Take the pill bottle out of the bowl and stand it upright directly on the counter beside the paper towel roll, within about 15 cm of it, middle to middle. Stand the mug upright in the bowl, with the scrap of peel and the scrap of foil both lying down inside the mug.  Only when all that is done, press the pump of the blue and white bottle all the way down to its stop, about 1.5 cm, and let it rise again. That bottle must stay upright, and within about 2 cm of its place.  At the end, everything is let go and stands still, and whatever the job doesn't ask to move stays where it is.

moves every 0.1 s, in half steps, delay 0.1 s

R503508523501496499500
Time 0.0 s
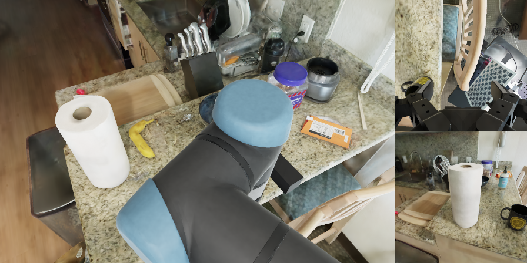C551 R514621296500600499549500413085

R504516547503492497500
R510528586506482497500
R510536609508476497500
R513544631511468494500
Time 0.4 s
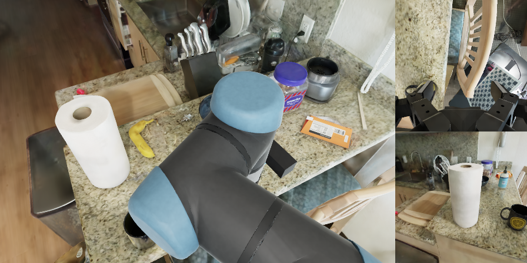C551 R516625309501600503557502418085

R512546636514462491500
R513546640516456490500
R513546640517454491500
R512548641517452491500
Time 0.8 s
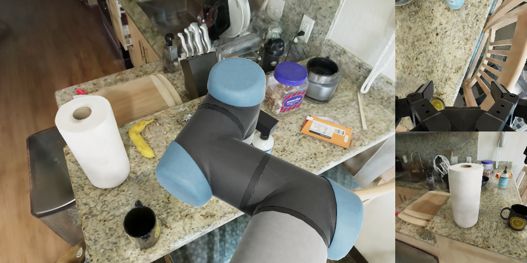C551 R518633334505599514576505435085

R512548641518450490500
R512548641518448490495
R513548640518450490495
R512548641517452491493
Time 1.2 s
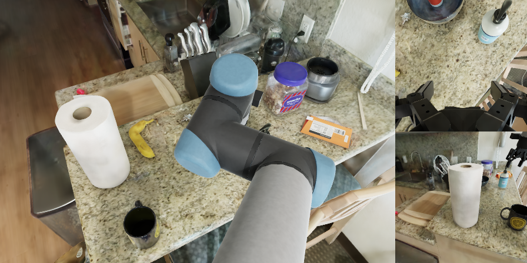C551 R521641360505596527593506463080

R511548640517452491500
R511548640517456491500
R511548640514460491500
R511548637513466493500
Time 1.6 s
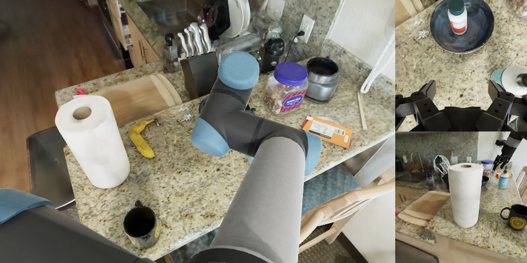C551 R524649386502592538599502490078

R511548634508470494500
R509542616506482497500
R508538600501494499500
R503528571
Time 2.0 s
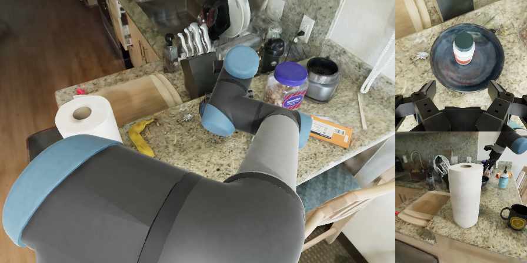C551 R526656408499590543600500503078

R502524552
R499514524
R497510508
R496506499
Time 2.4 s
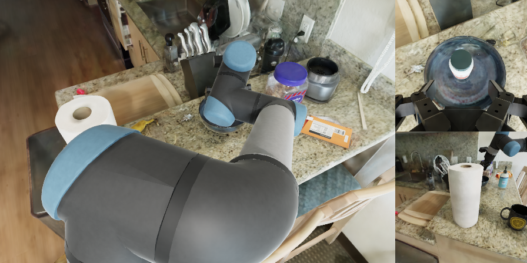C551 R527659415499590543600500503078

R496506499
R497504497
hold
hold
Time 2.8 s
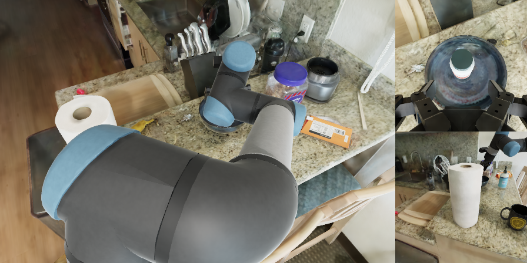C551 R527659414499591542600500503078

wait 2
R500512517
R500524534
R500542548
R500550551
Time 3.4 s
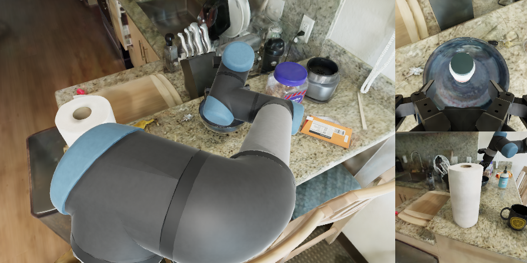C551 R527663419499591542600500503078

R500552542
R500548534
R502538521
R502528518
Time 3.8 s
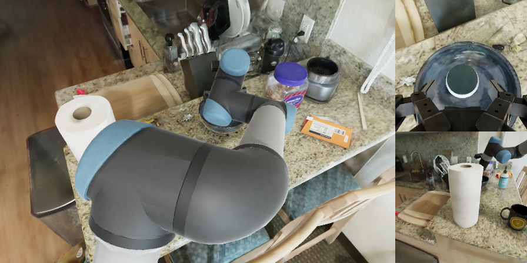C551 R526672425499591542600500503078

R501518513
R500516511
R500510508500500500460
R501504507500500500460
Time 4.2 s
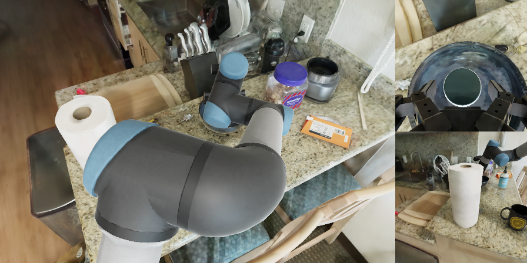C551 R526676426499591542600500503076

R501498504500500500460
R501498504503500500460
R501500501503500500460
R501500501500500500460
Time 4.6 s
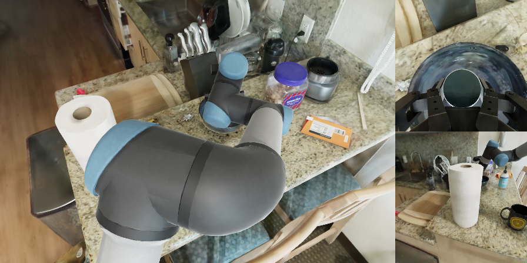C551 R526675427499591542600500503048

R503500500500500500460
hold
hold
hold
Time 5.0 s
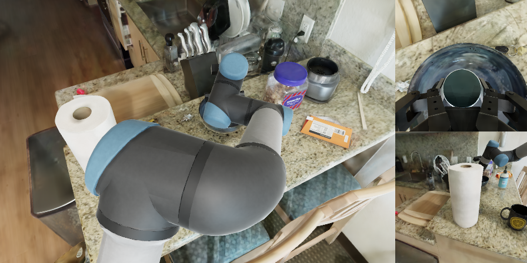C551 R527675427499591542600500503048

hold
R500474500
R499450499
R489418486
R479404473
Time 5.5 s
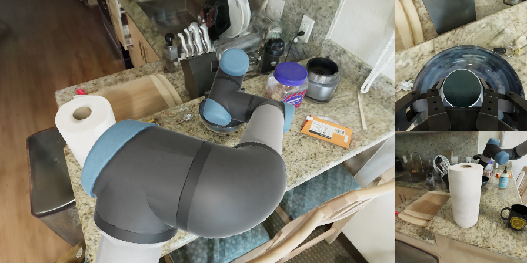C551 R526669426498591542600500503048

R454402444
R436410425
R416434406
R410448400
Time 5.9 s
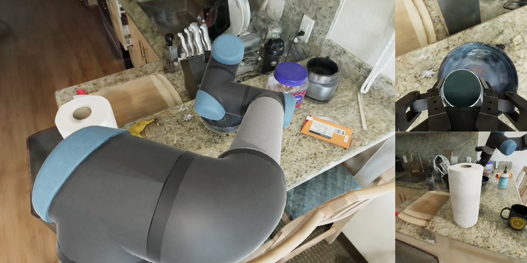C551 R516654414499591542600500503048

R403472393
R400480393
R399492392
R399494392
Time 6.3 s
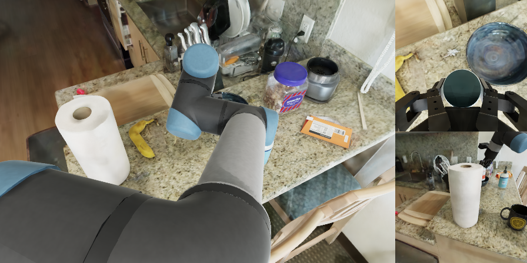C551 R499650394499591542600500503048

R400496390
R399496392
R399498392
R399498392
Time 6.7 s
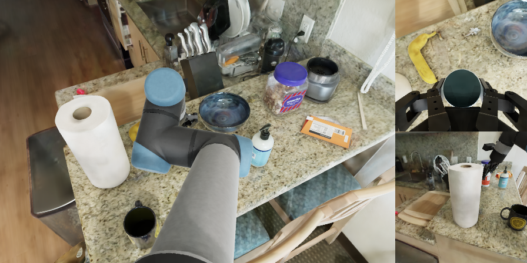C551 R481651374499591542600500503048

R399498392
R399498392
R396502397
R395504399
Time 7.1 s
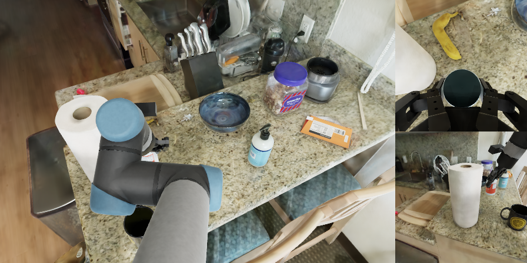C551 R463651355499591542600500503048

R391516411
R389524419
R395544447
R401556467
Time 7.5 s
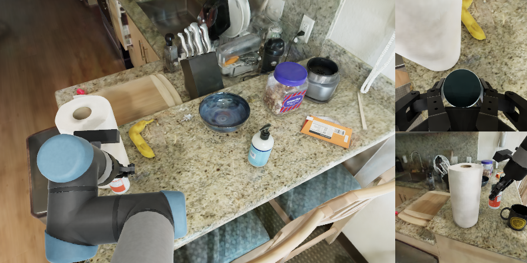C551 R443655340499591542600500503048

R422572493
R436576502
R465568507
R479554504
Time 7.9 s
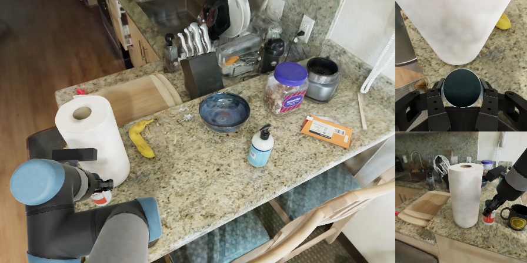C551 R431668340499591542600500503048

R494528503
R496512499
hold
hold
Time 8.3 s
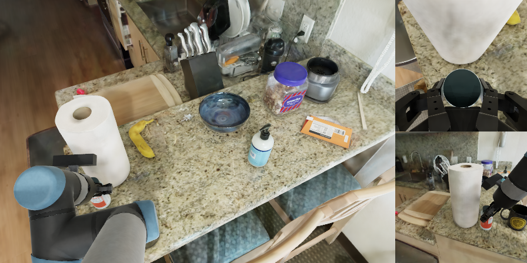C551 R430672340499591542600500503048

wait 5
R500512500
R500522500
R500528500
R500526500
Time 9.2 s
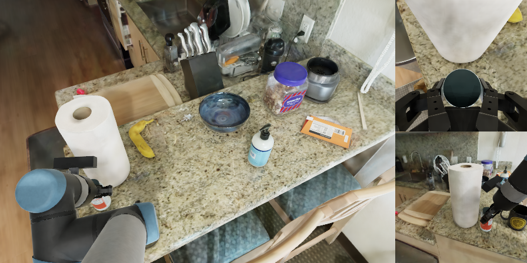C551 R430675340499590543600500503048

R501522499
R501518499
R501510499497500500520
R500506500497500500520
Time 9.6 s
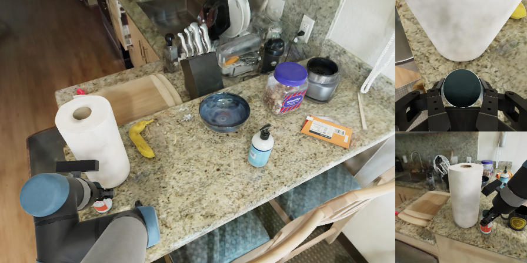C551 R430678340499591542600500503048

R500504500500500500520
R500502503501500501514
hold
hold
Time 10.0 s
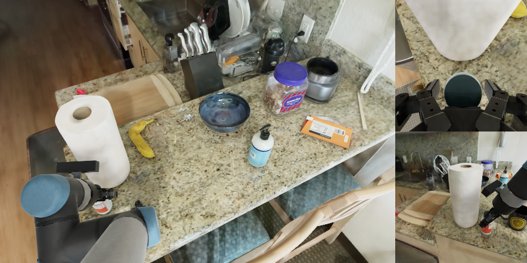C551 R430678340498591542600501503068

hold
hold
R500478492
R501454482
R505426466499500499500
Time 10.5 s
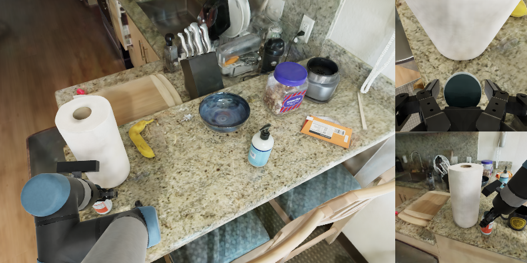C551 R430675339498591542600501503068

R510414456497502500500
R531420446490508501500
R551434443483514503500
R589460439472524503491
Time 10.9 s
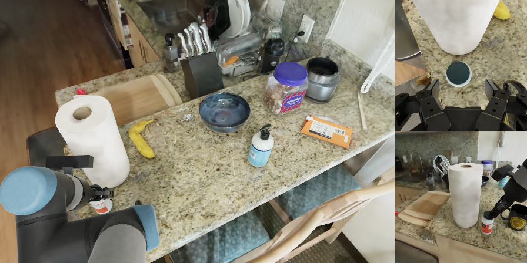C551 R435661330500593537600501499068

R611472436465528504491
R630486437460532506478
R630492440459532507487
R617498456469528506481
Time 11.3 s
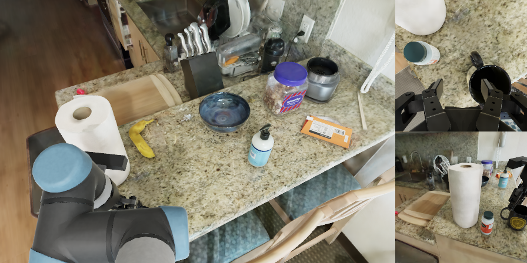C551 R457658318501599513598501480046

R603498467476522504493
R575500481486514503493
R558500484489508503500
R528498494
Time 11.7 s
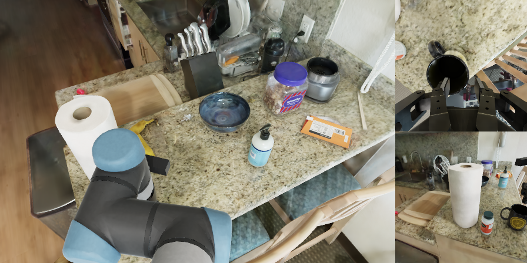C551 R472659313500600500595500469039

R513496499
R500496503
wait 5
R499522499
R494544497
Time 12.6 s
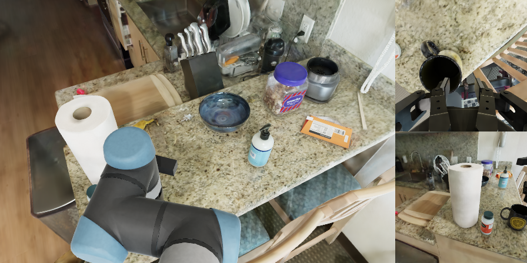C551 R474659313500600500595500469039

R494562497500500500495
R494564497500500500495
R497552497
R497540494
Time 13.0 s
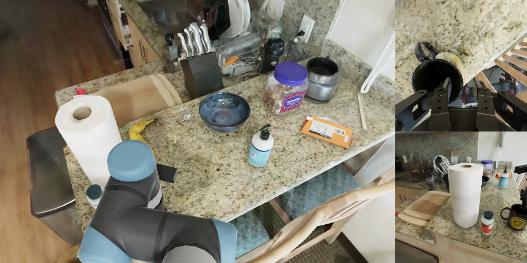C551 R473669314500600501595501469034

R497528494
R497528494
R497520494497500500466
R497514494497500500466
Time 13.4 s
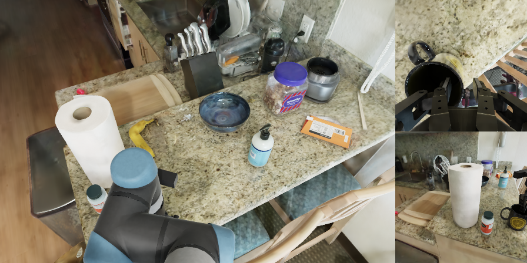C551 R473672314500600501595500469032

R497508494497500500468
R499506496500500500484
R499506496500500500494
R499504496499500499494
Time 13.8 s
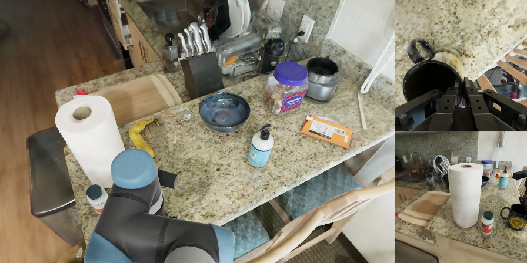C551 R473673314500600501595500469006

R500500500500500500494
R500500500
R501494501
hold
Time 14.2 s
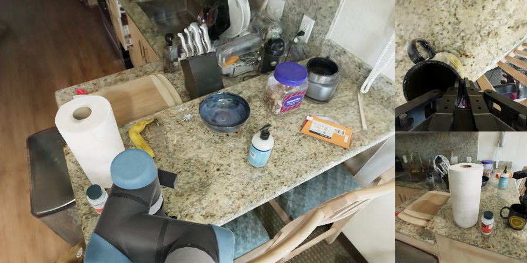C551 R473672314500600501595500469006

hold
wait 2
R501476501
R503454503
R514432523
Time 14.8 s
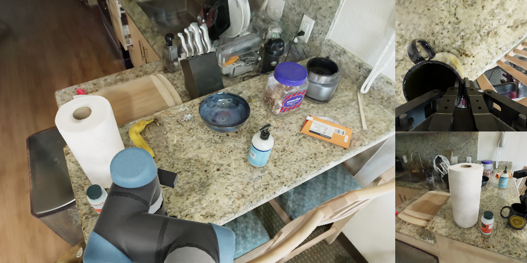C551 R473669314500600501595500469006

R526430542
R548432579
R561440600
R573454617
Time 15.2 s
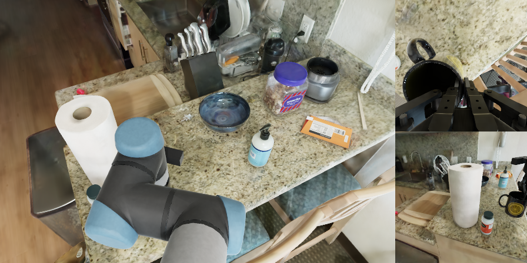C551 R480657326500600501595500469006

R574464618
R576478623
R577484624
R578490625
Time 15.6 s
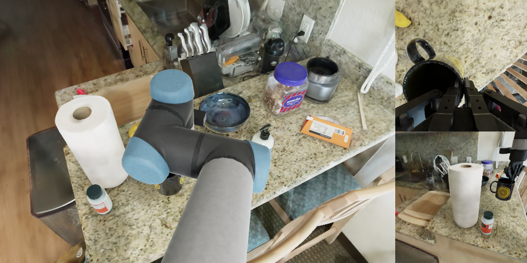C551 R494651348500600501595500469006

R578490625
R578492625
R577492624
R577492624
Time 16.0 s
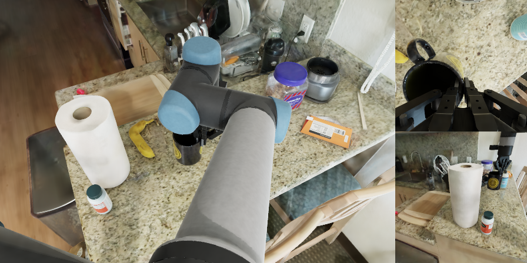C551 R508649370500600501595500469006

R577490624497500500494
R577492624
R577494624
R576504623
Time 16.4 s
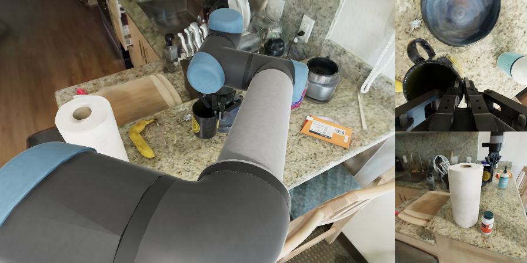C551 R522647393500600500595500469006

R576508620
R566520601
R557524587
R541528561
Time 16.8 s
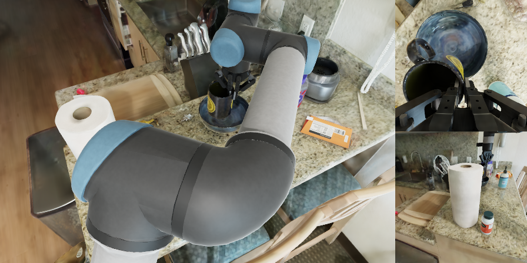C551 R534649412500600500595500469006

R530524547
R516516521
R507508510
R503504500
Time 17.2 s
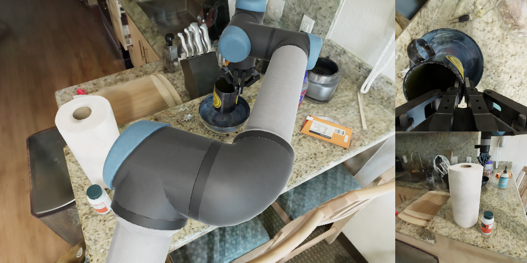C551 R538652418500600500595500469006

R500504500
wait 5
R501522501
R503542503
R503562500
R501568499
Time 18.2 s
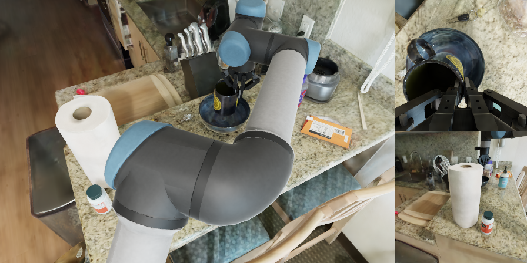C551 R538658418500600500595500469006

R501562499
R500552500
R499534499
R500526497
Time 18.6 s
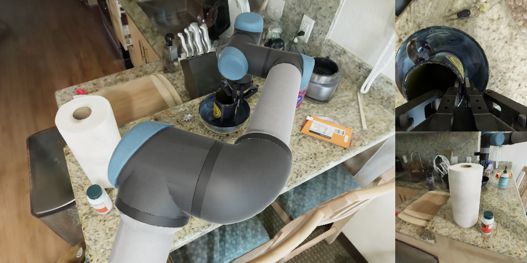C551 R538667418500600500595500469006

R499518499
R499516499
R499512499500500500522
R499508499500500500522
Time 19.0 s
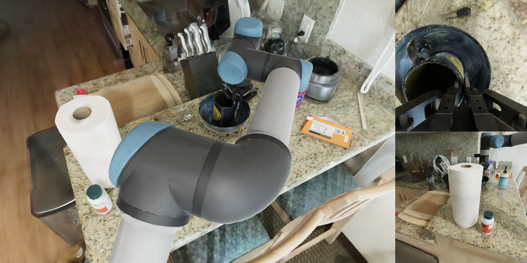C551 R538669418500600500595500469006

R499506499500500500522
R499504499500500500510
R497504497
hold
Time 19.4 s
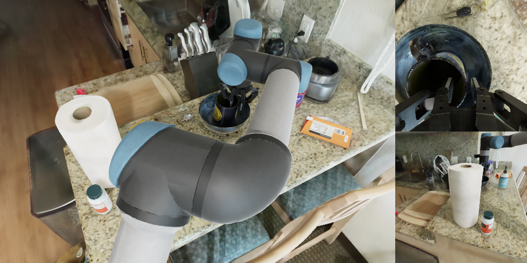C551 R538670418500600500595500469028

hold
hold
R500496500
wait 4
R500474500
R500452500
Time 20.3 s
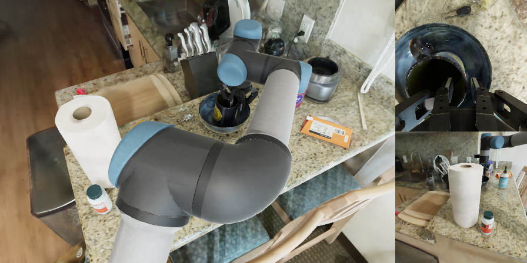C551 R538669418500600500595500469028

R494432500
R489432500503496500500
R458436497511488500500
R432442495520482500500
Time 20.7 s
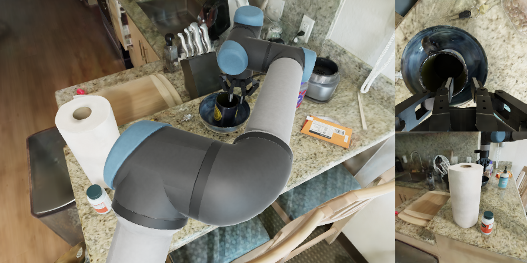C551 R536658418500600502596501471028

R397468491530474501500
R383490491534468503500
R366526488542458503500
R361540489547454501500
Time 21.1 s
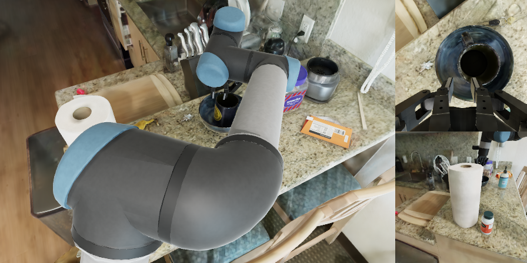C551 R516655416497597523599506491028

R359558487550450501500
R360562488550450501500
R366568488545454503500
R370570487542460503500
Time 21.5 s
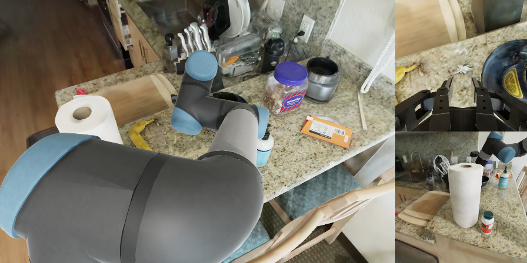C551 R491666414485586549597504523028

R388566488530470501500
R402562488523478500500
R429548492508488500500
R446540492504494501500
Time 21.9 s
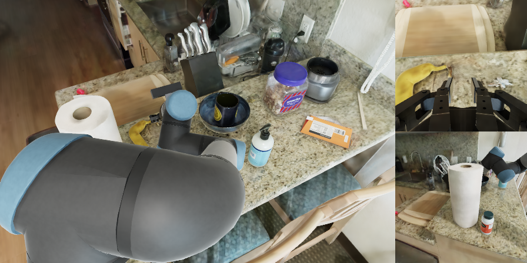C551 R473676412476576560592499538028

R473524496
R489516497
R499510499
R499510499
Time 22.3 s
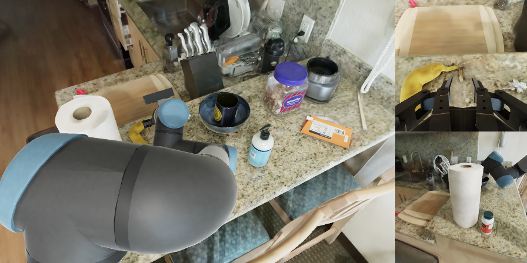C551 R469677411475576560592500539028

R499508499
R499508499
R499506499
R500504500
hold
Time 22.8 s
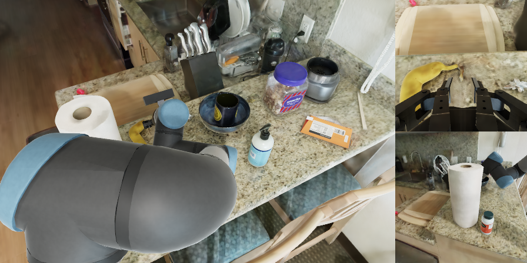C551 R469678411475576560592500539028

hold
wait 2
R494516514500502500500
R490532527500504500500
R486542534
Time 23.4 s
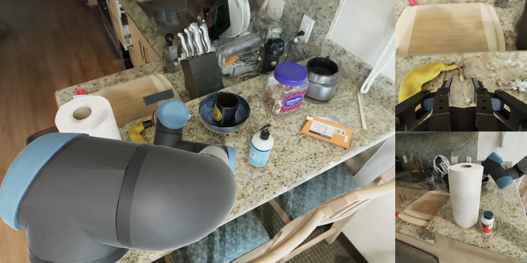C551 R468681413476576560593500538028

R486538534
R490528527
R493518521
R497510514
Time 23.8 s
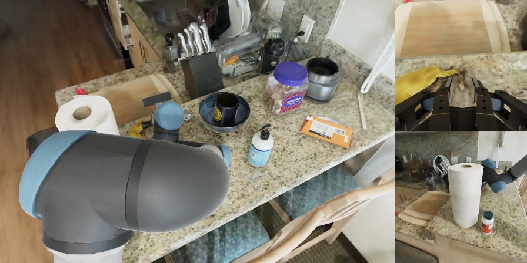C551 R467687418476577560593500537028

R496510513
R497506508500502500472
R499500504500502500472
R500496503501502499474
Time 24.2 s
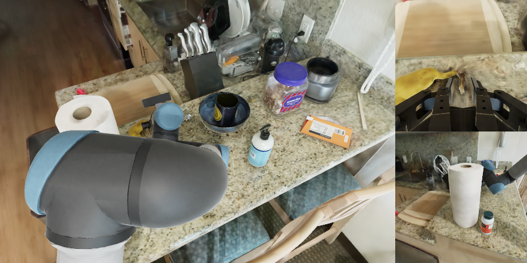C551 R466689419476577560593500536011

R499498501501500499489
R499498501500500500490
R500498500500500500490
R500498500500500500490
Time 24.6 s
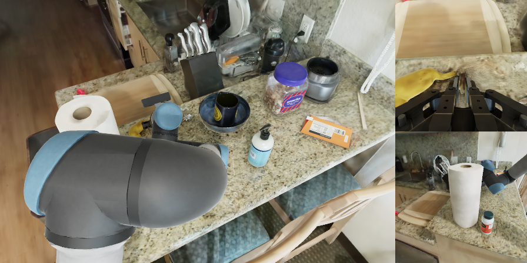C551 R466689419476577560593500537010

hold
hold
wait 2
R506476491
R511456483
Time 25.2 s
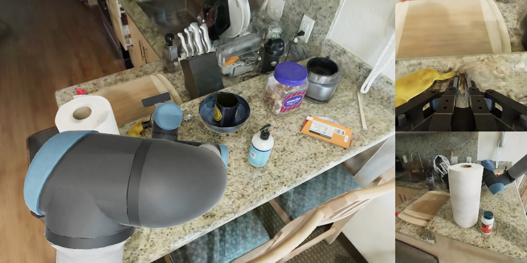C551 R466688419477577560593500537010

R537428477
R559418477
R589408484486510497490
R603410492470518496490
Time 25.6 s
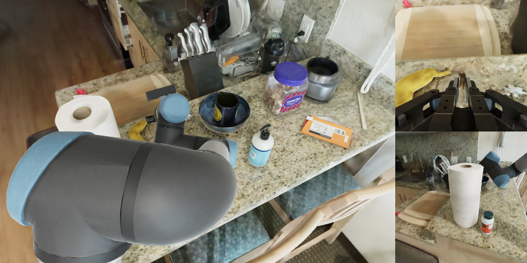C551 R475675415477578558593500536010

R616414502456526493490
R622420508452530492490
R626426512446534489490
R629430515443536489490
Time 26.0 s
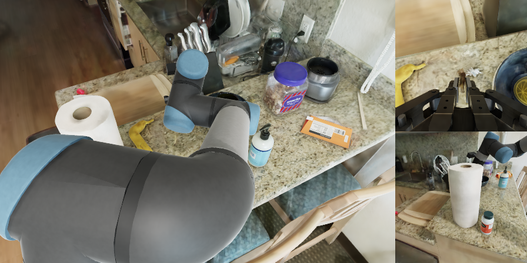C551 R496660416490593535598504517010

R630446516448532490490
R630458519453530493490
R616486519466522495490
R599504519473518496490
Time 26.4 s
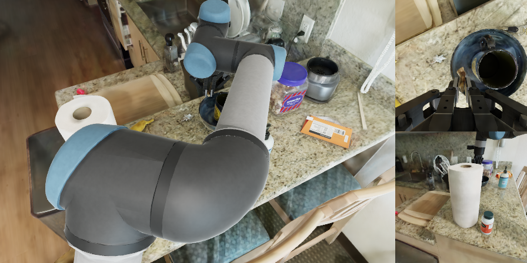C551 R518651419499600506600501498010

R571522517486508497490
R554522514494504500490
R530518507
R514510503
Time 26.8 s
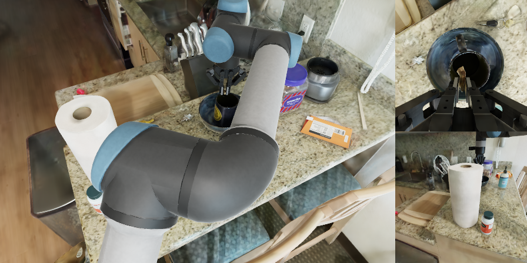C551 R528654421500600500600500495010

R504504501
R504504501
R504504501
R503504500
R503504500
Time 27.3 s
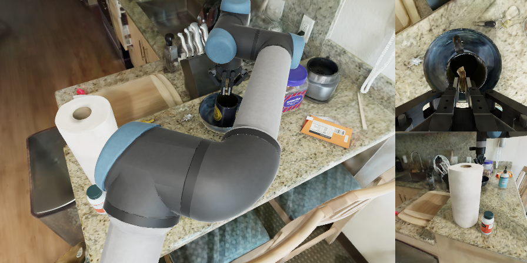C551 R529655421500600500600500495010

hold
hold
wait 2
R506522503
R510544504
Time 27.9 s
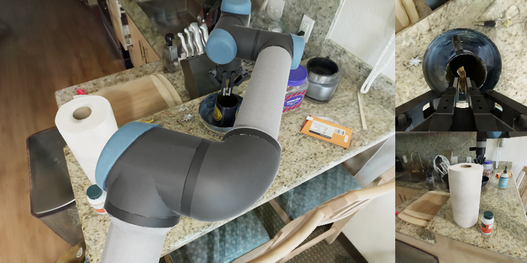C551 R529656422500600500600500494010

R511566503
R507572501
R503562500
R501548499
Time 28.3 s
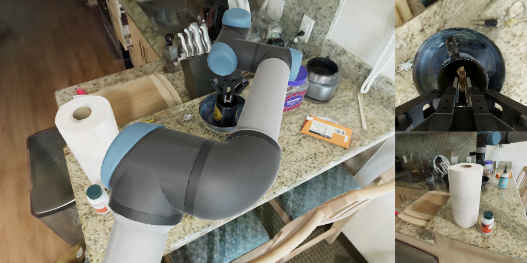C551 R531667422500600500600500494010

R500532497
R500528497
R499518499499500499514
R499512499499500499505
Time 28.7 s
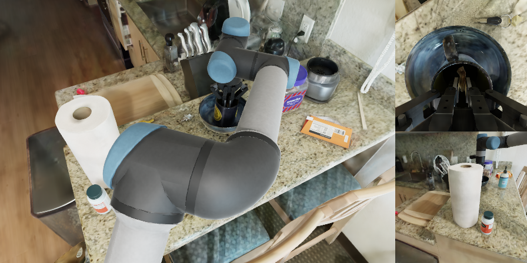C551 R531671422500600500600500494010

R499506499500500500505
R499504499
R499504499
R499498499
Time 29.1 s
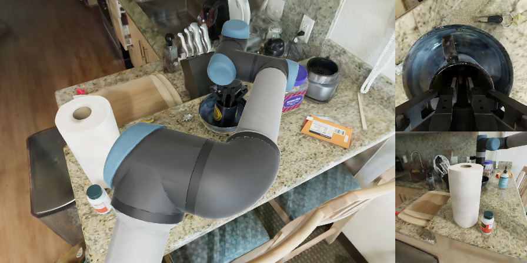C551 R531672422500600500600500494015

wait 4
R499472501
R499448501
R497428500501504499500
R496428501503506497500
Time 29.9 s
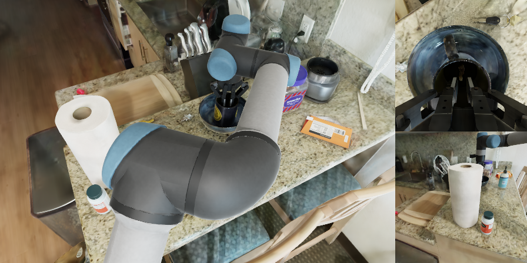C551 R531666422500600500600500494015

R472434503507522493500
R449440506511536491500
R424466506515556487506
R415486506520562486506
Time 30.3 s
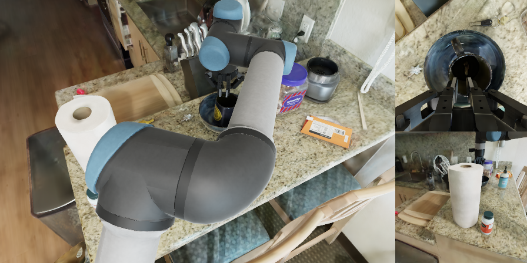C551 R523655422506600505596496474016

R414514505520568483512
R419524502521570484507
R428538502520570483513
R429542500523570483507
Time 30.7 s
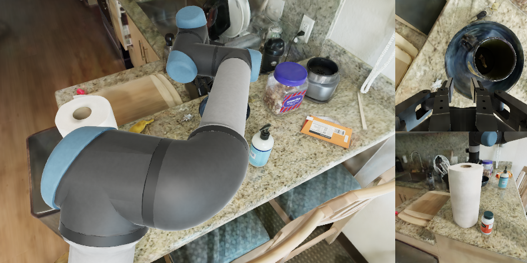C551 R509660423520597512575493434028

R431550502521568482511
R429560500521570484505
R432566500517560486500
R434568499514552489500
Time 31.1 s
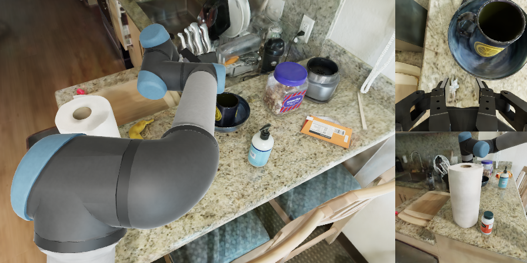C551 R496668423536592513540498408039

R445560499507530493500
R456548499503516497500
R477528500
R489516500
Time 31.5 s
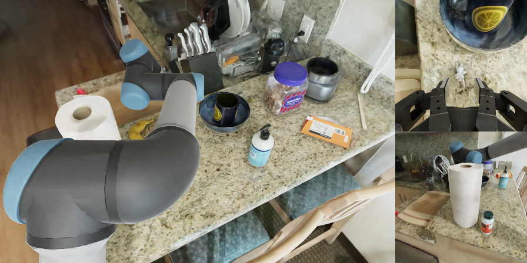C551 R488676423541591511527500404039

R499506501
R499506501
R499506501
R499506501
hold
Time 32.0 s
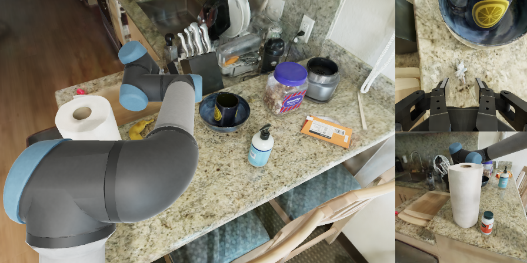C551 R488677423541591511527499404039

hold
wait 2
R507518504500504500500
R516536507500506500500
R521548507
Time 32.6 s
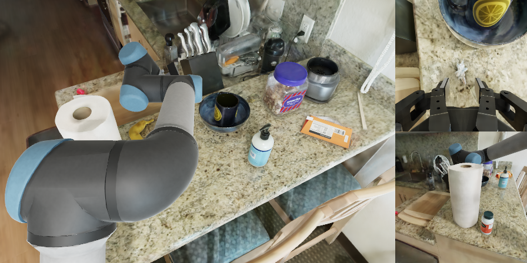C551 R489680424541591510525499403039

R523546506
R518536504
R514528503
R511520500
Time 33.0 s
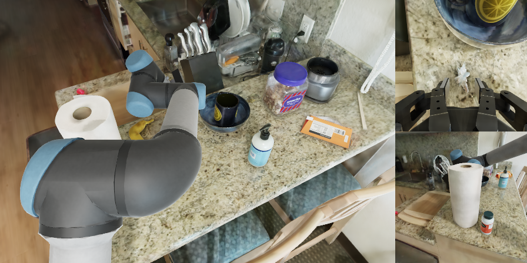C551 R491687425541591510524500403039

R511518500
R510512499500502500461
R507508499500502500461
R504504499500500500463
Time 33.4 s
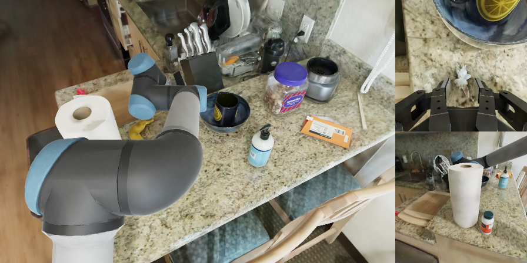C551 R492688425541591510524500403023

R504504499500500500477
R504504499500500500477
R504504496500500500477
R503504497
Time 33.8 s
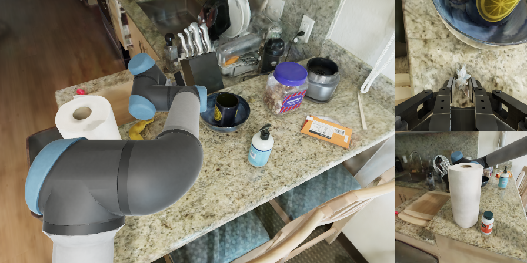C551 R492688425541590510524500403024

R503504497
R503504497
R503504497
R503504497
R496480496
R487456493
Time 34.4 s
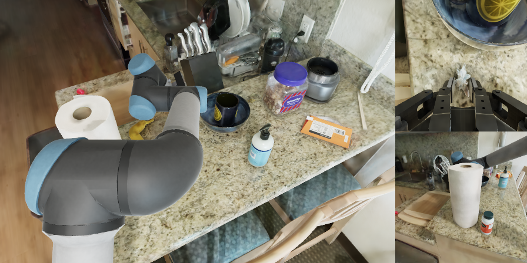C551 R492688425541590510524500403024

R487414493497500503490
R490388496499498504490
R517376500496490513490
R540382503493484521490
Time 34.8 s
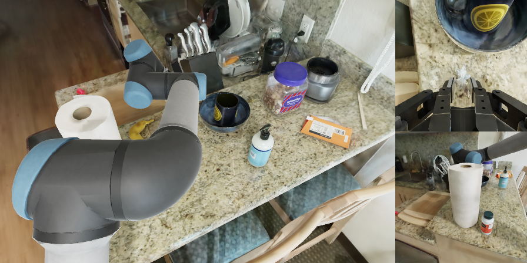C551 R491672423539592509526498403023

R579392502487476533490
R600396501487472538490
R622422497487470538490
R626444495487472535490
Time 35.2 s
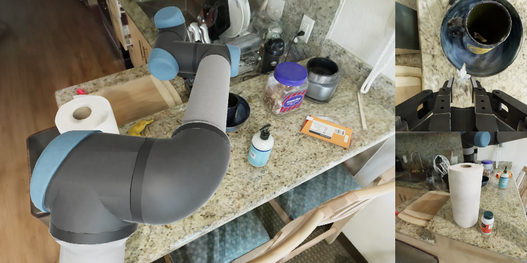C551 R508656423516599504542497409023

R616476494490478527490
R605494497492482523490
R576508497497490511490
R559508500500496506490
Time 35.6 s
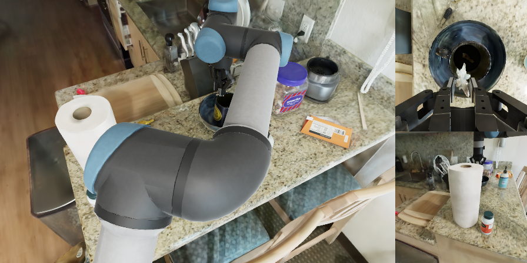C551 R527654422500600499553499415023

R530504498
R516498501
R501496501
R501496501
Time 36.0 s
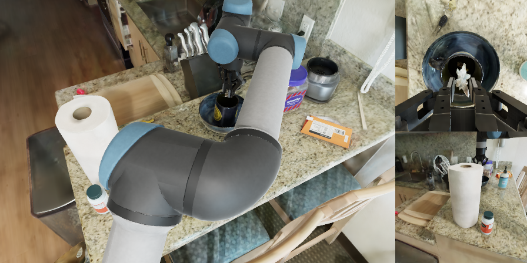C551 R531655422500600500552500415023

R501496501
R501496501
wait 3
R499518499
R497538497
R497554497
R497552500
R497544500
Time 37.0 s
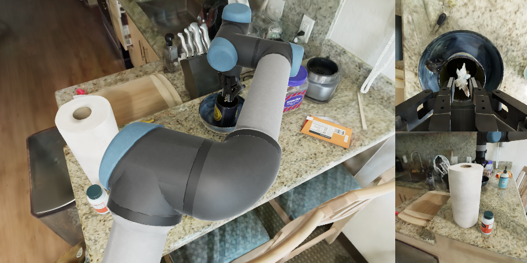C551 R530663422500600500552500415023

R497536500
R499526499
R497524497
R497518497497500500514
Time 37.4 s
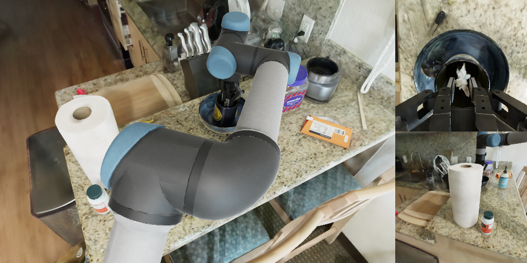C551 R531667422500600501552500415023

R496514499497500500505
R497508500499500501505
R497506500
R497506500
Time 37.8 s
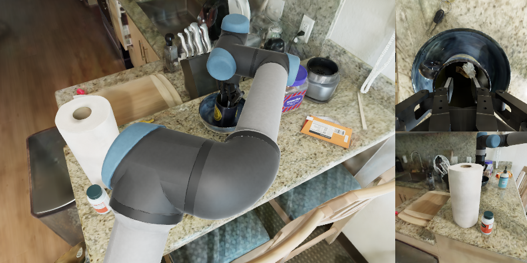C551 R530669422500600500552500415028

hold
hold
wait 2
R499476499
R499450499
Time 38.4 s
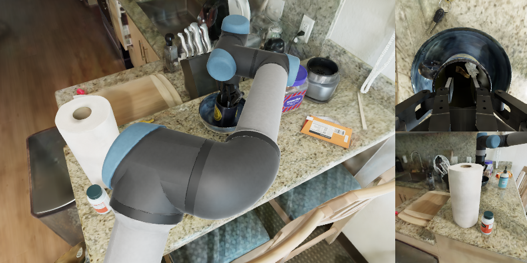C551 R530668422500600500552500415028

R504420490500498500500
R508408480501496499500
R524398445501492499493
R536394418501488499493
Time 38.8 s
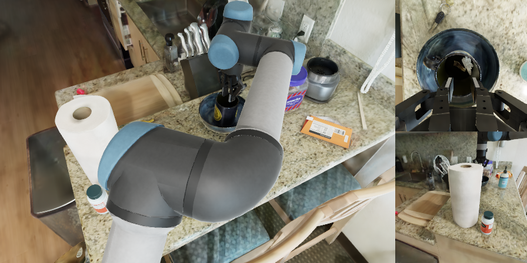C551 R531655418500600499554499416027

R552402388500486500478
R555414380501484499484
R559434370501486499481
R559446367501486499495
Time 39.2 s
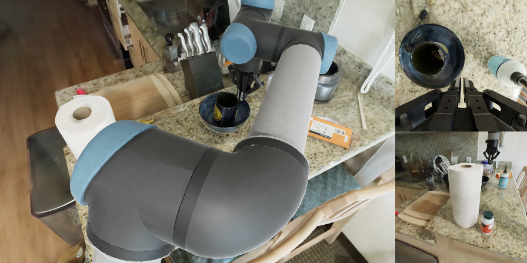C551 R540640397500600499562499422005

R555470380501490501500
R548486395501492501500
R535500425
R527502442
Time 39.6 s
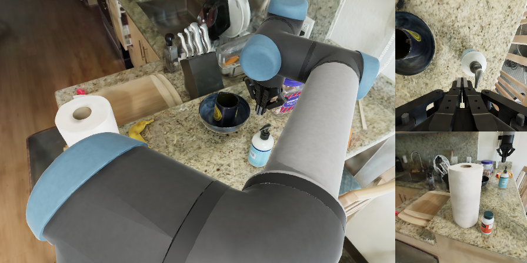C551 R549637378499600499566500425001

R514502469
R507498484
R503494497
R503492497
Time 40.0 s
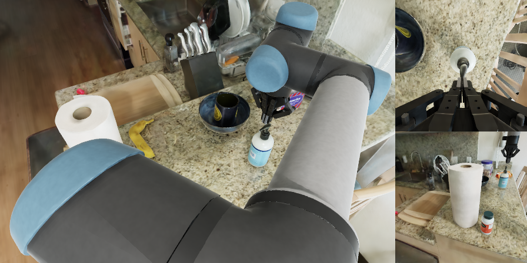C551 R550638374499600499566500425001

R503492497
R501496499
hold
hold
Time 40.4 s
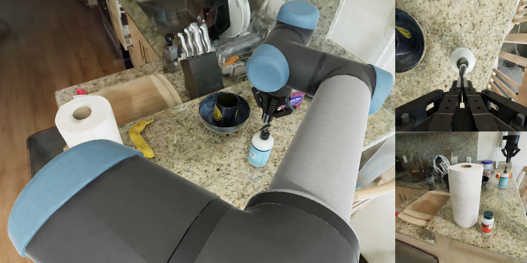C551 R551638374500600500566500425001

hold
R509512506
R514524511
R516532513
R514532511
R510528507
R504528504
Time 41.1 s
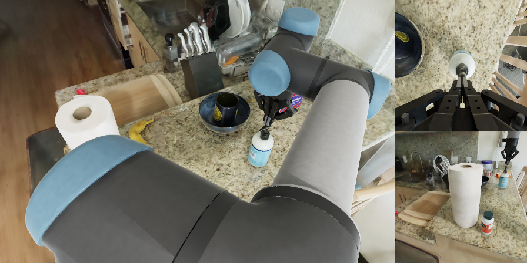C551 R554643376500600500566500425001

R500526500
R500526500
R500526500
R499526501
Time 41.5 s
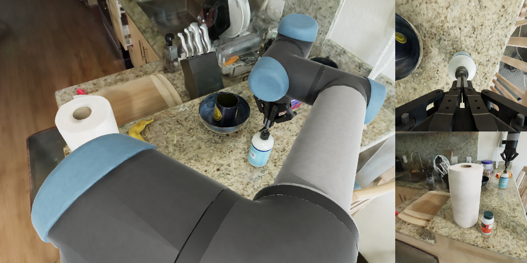C551 R554646376500600500566500425001

R499520501
R499516501
R500512500
R500510500
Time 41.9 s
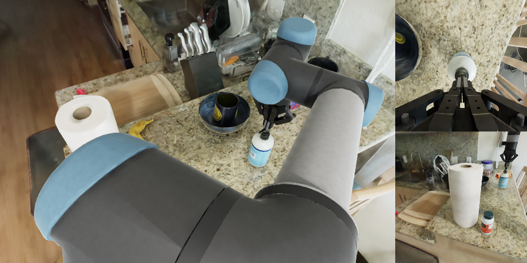C551 R554647376500600500566500425001

R499510501
R499510501
R499506501
hold
R500504500
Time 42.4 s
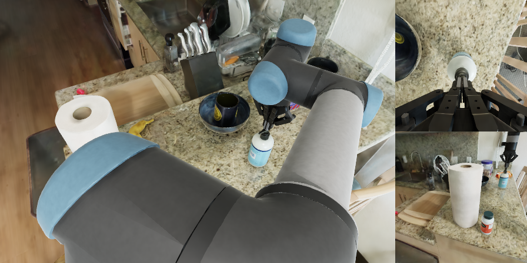C551 R554648376500600500566500425001

R500498500
R497490500
R497478500
R500468500
R499450499501498499514
R499440496501498499507
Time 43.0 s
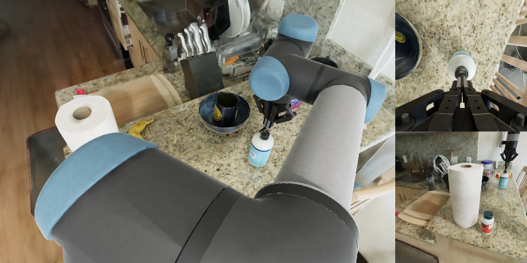C551 R553644375499600499566500425002

R494428489501500499540
R493426482501500499531
R490430473501500499540
R489440469501500499540
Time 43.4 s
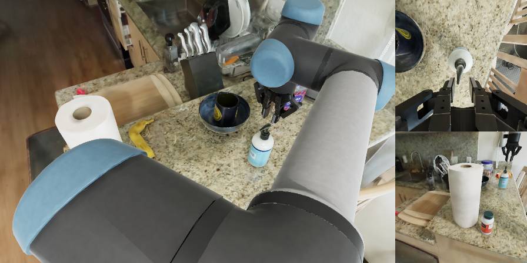C551 R552633372499600499567500426035

R489454472501500499540
R490468476501500499538
R497482486501500499525
R499490493500500500513
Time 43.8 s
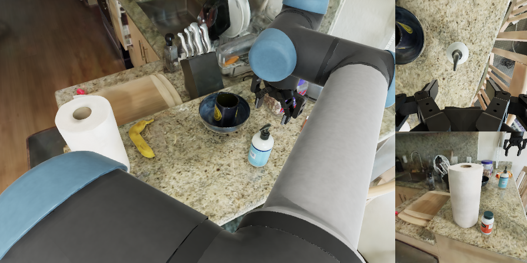C551 R550627368500600500567500426084

R501494499
R501494499
R503494500
R501494501
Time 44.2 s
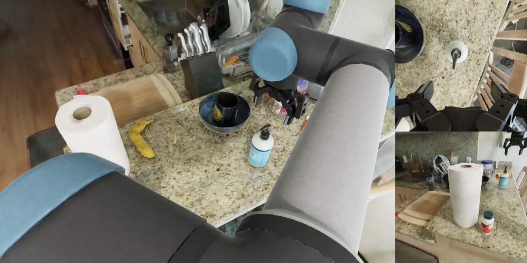C551 R550627368500600499567500426085

R500496500
hold
hold
hold
hold
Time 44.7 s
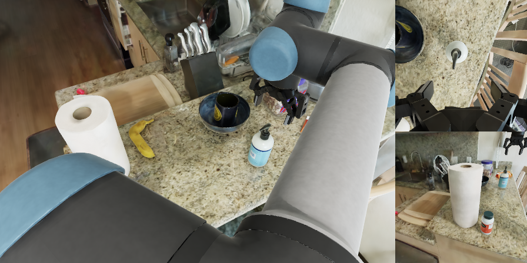C551 R550627368500600500567500426085

hold
hold
hold
hold
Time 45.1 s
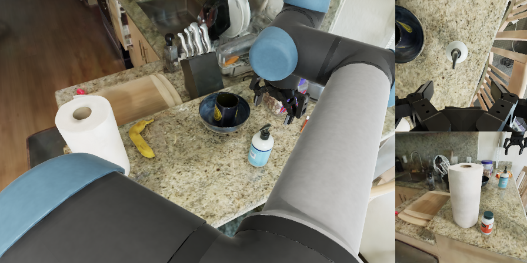C551 R550626368500600500567500426085

hold
hold
hold
hold
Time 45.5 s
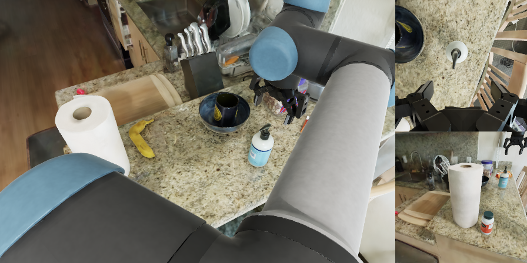C551 R550626368500600500567500426085

done
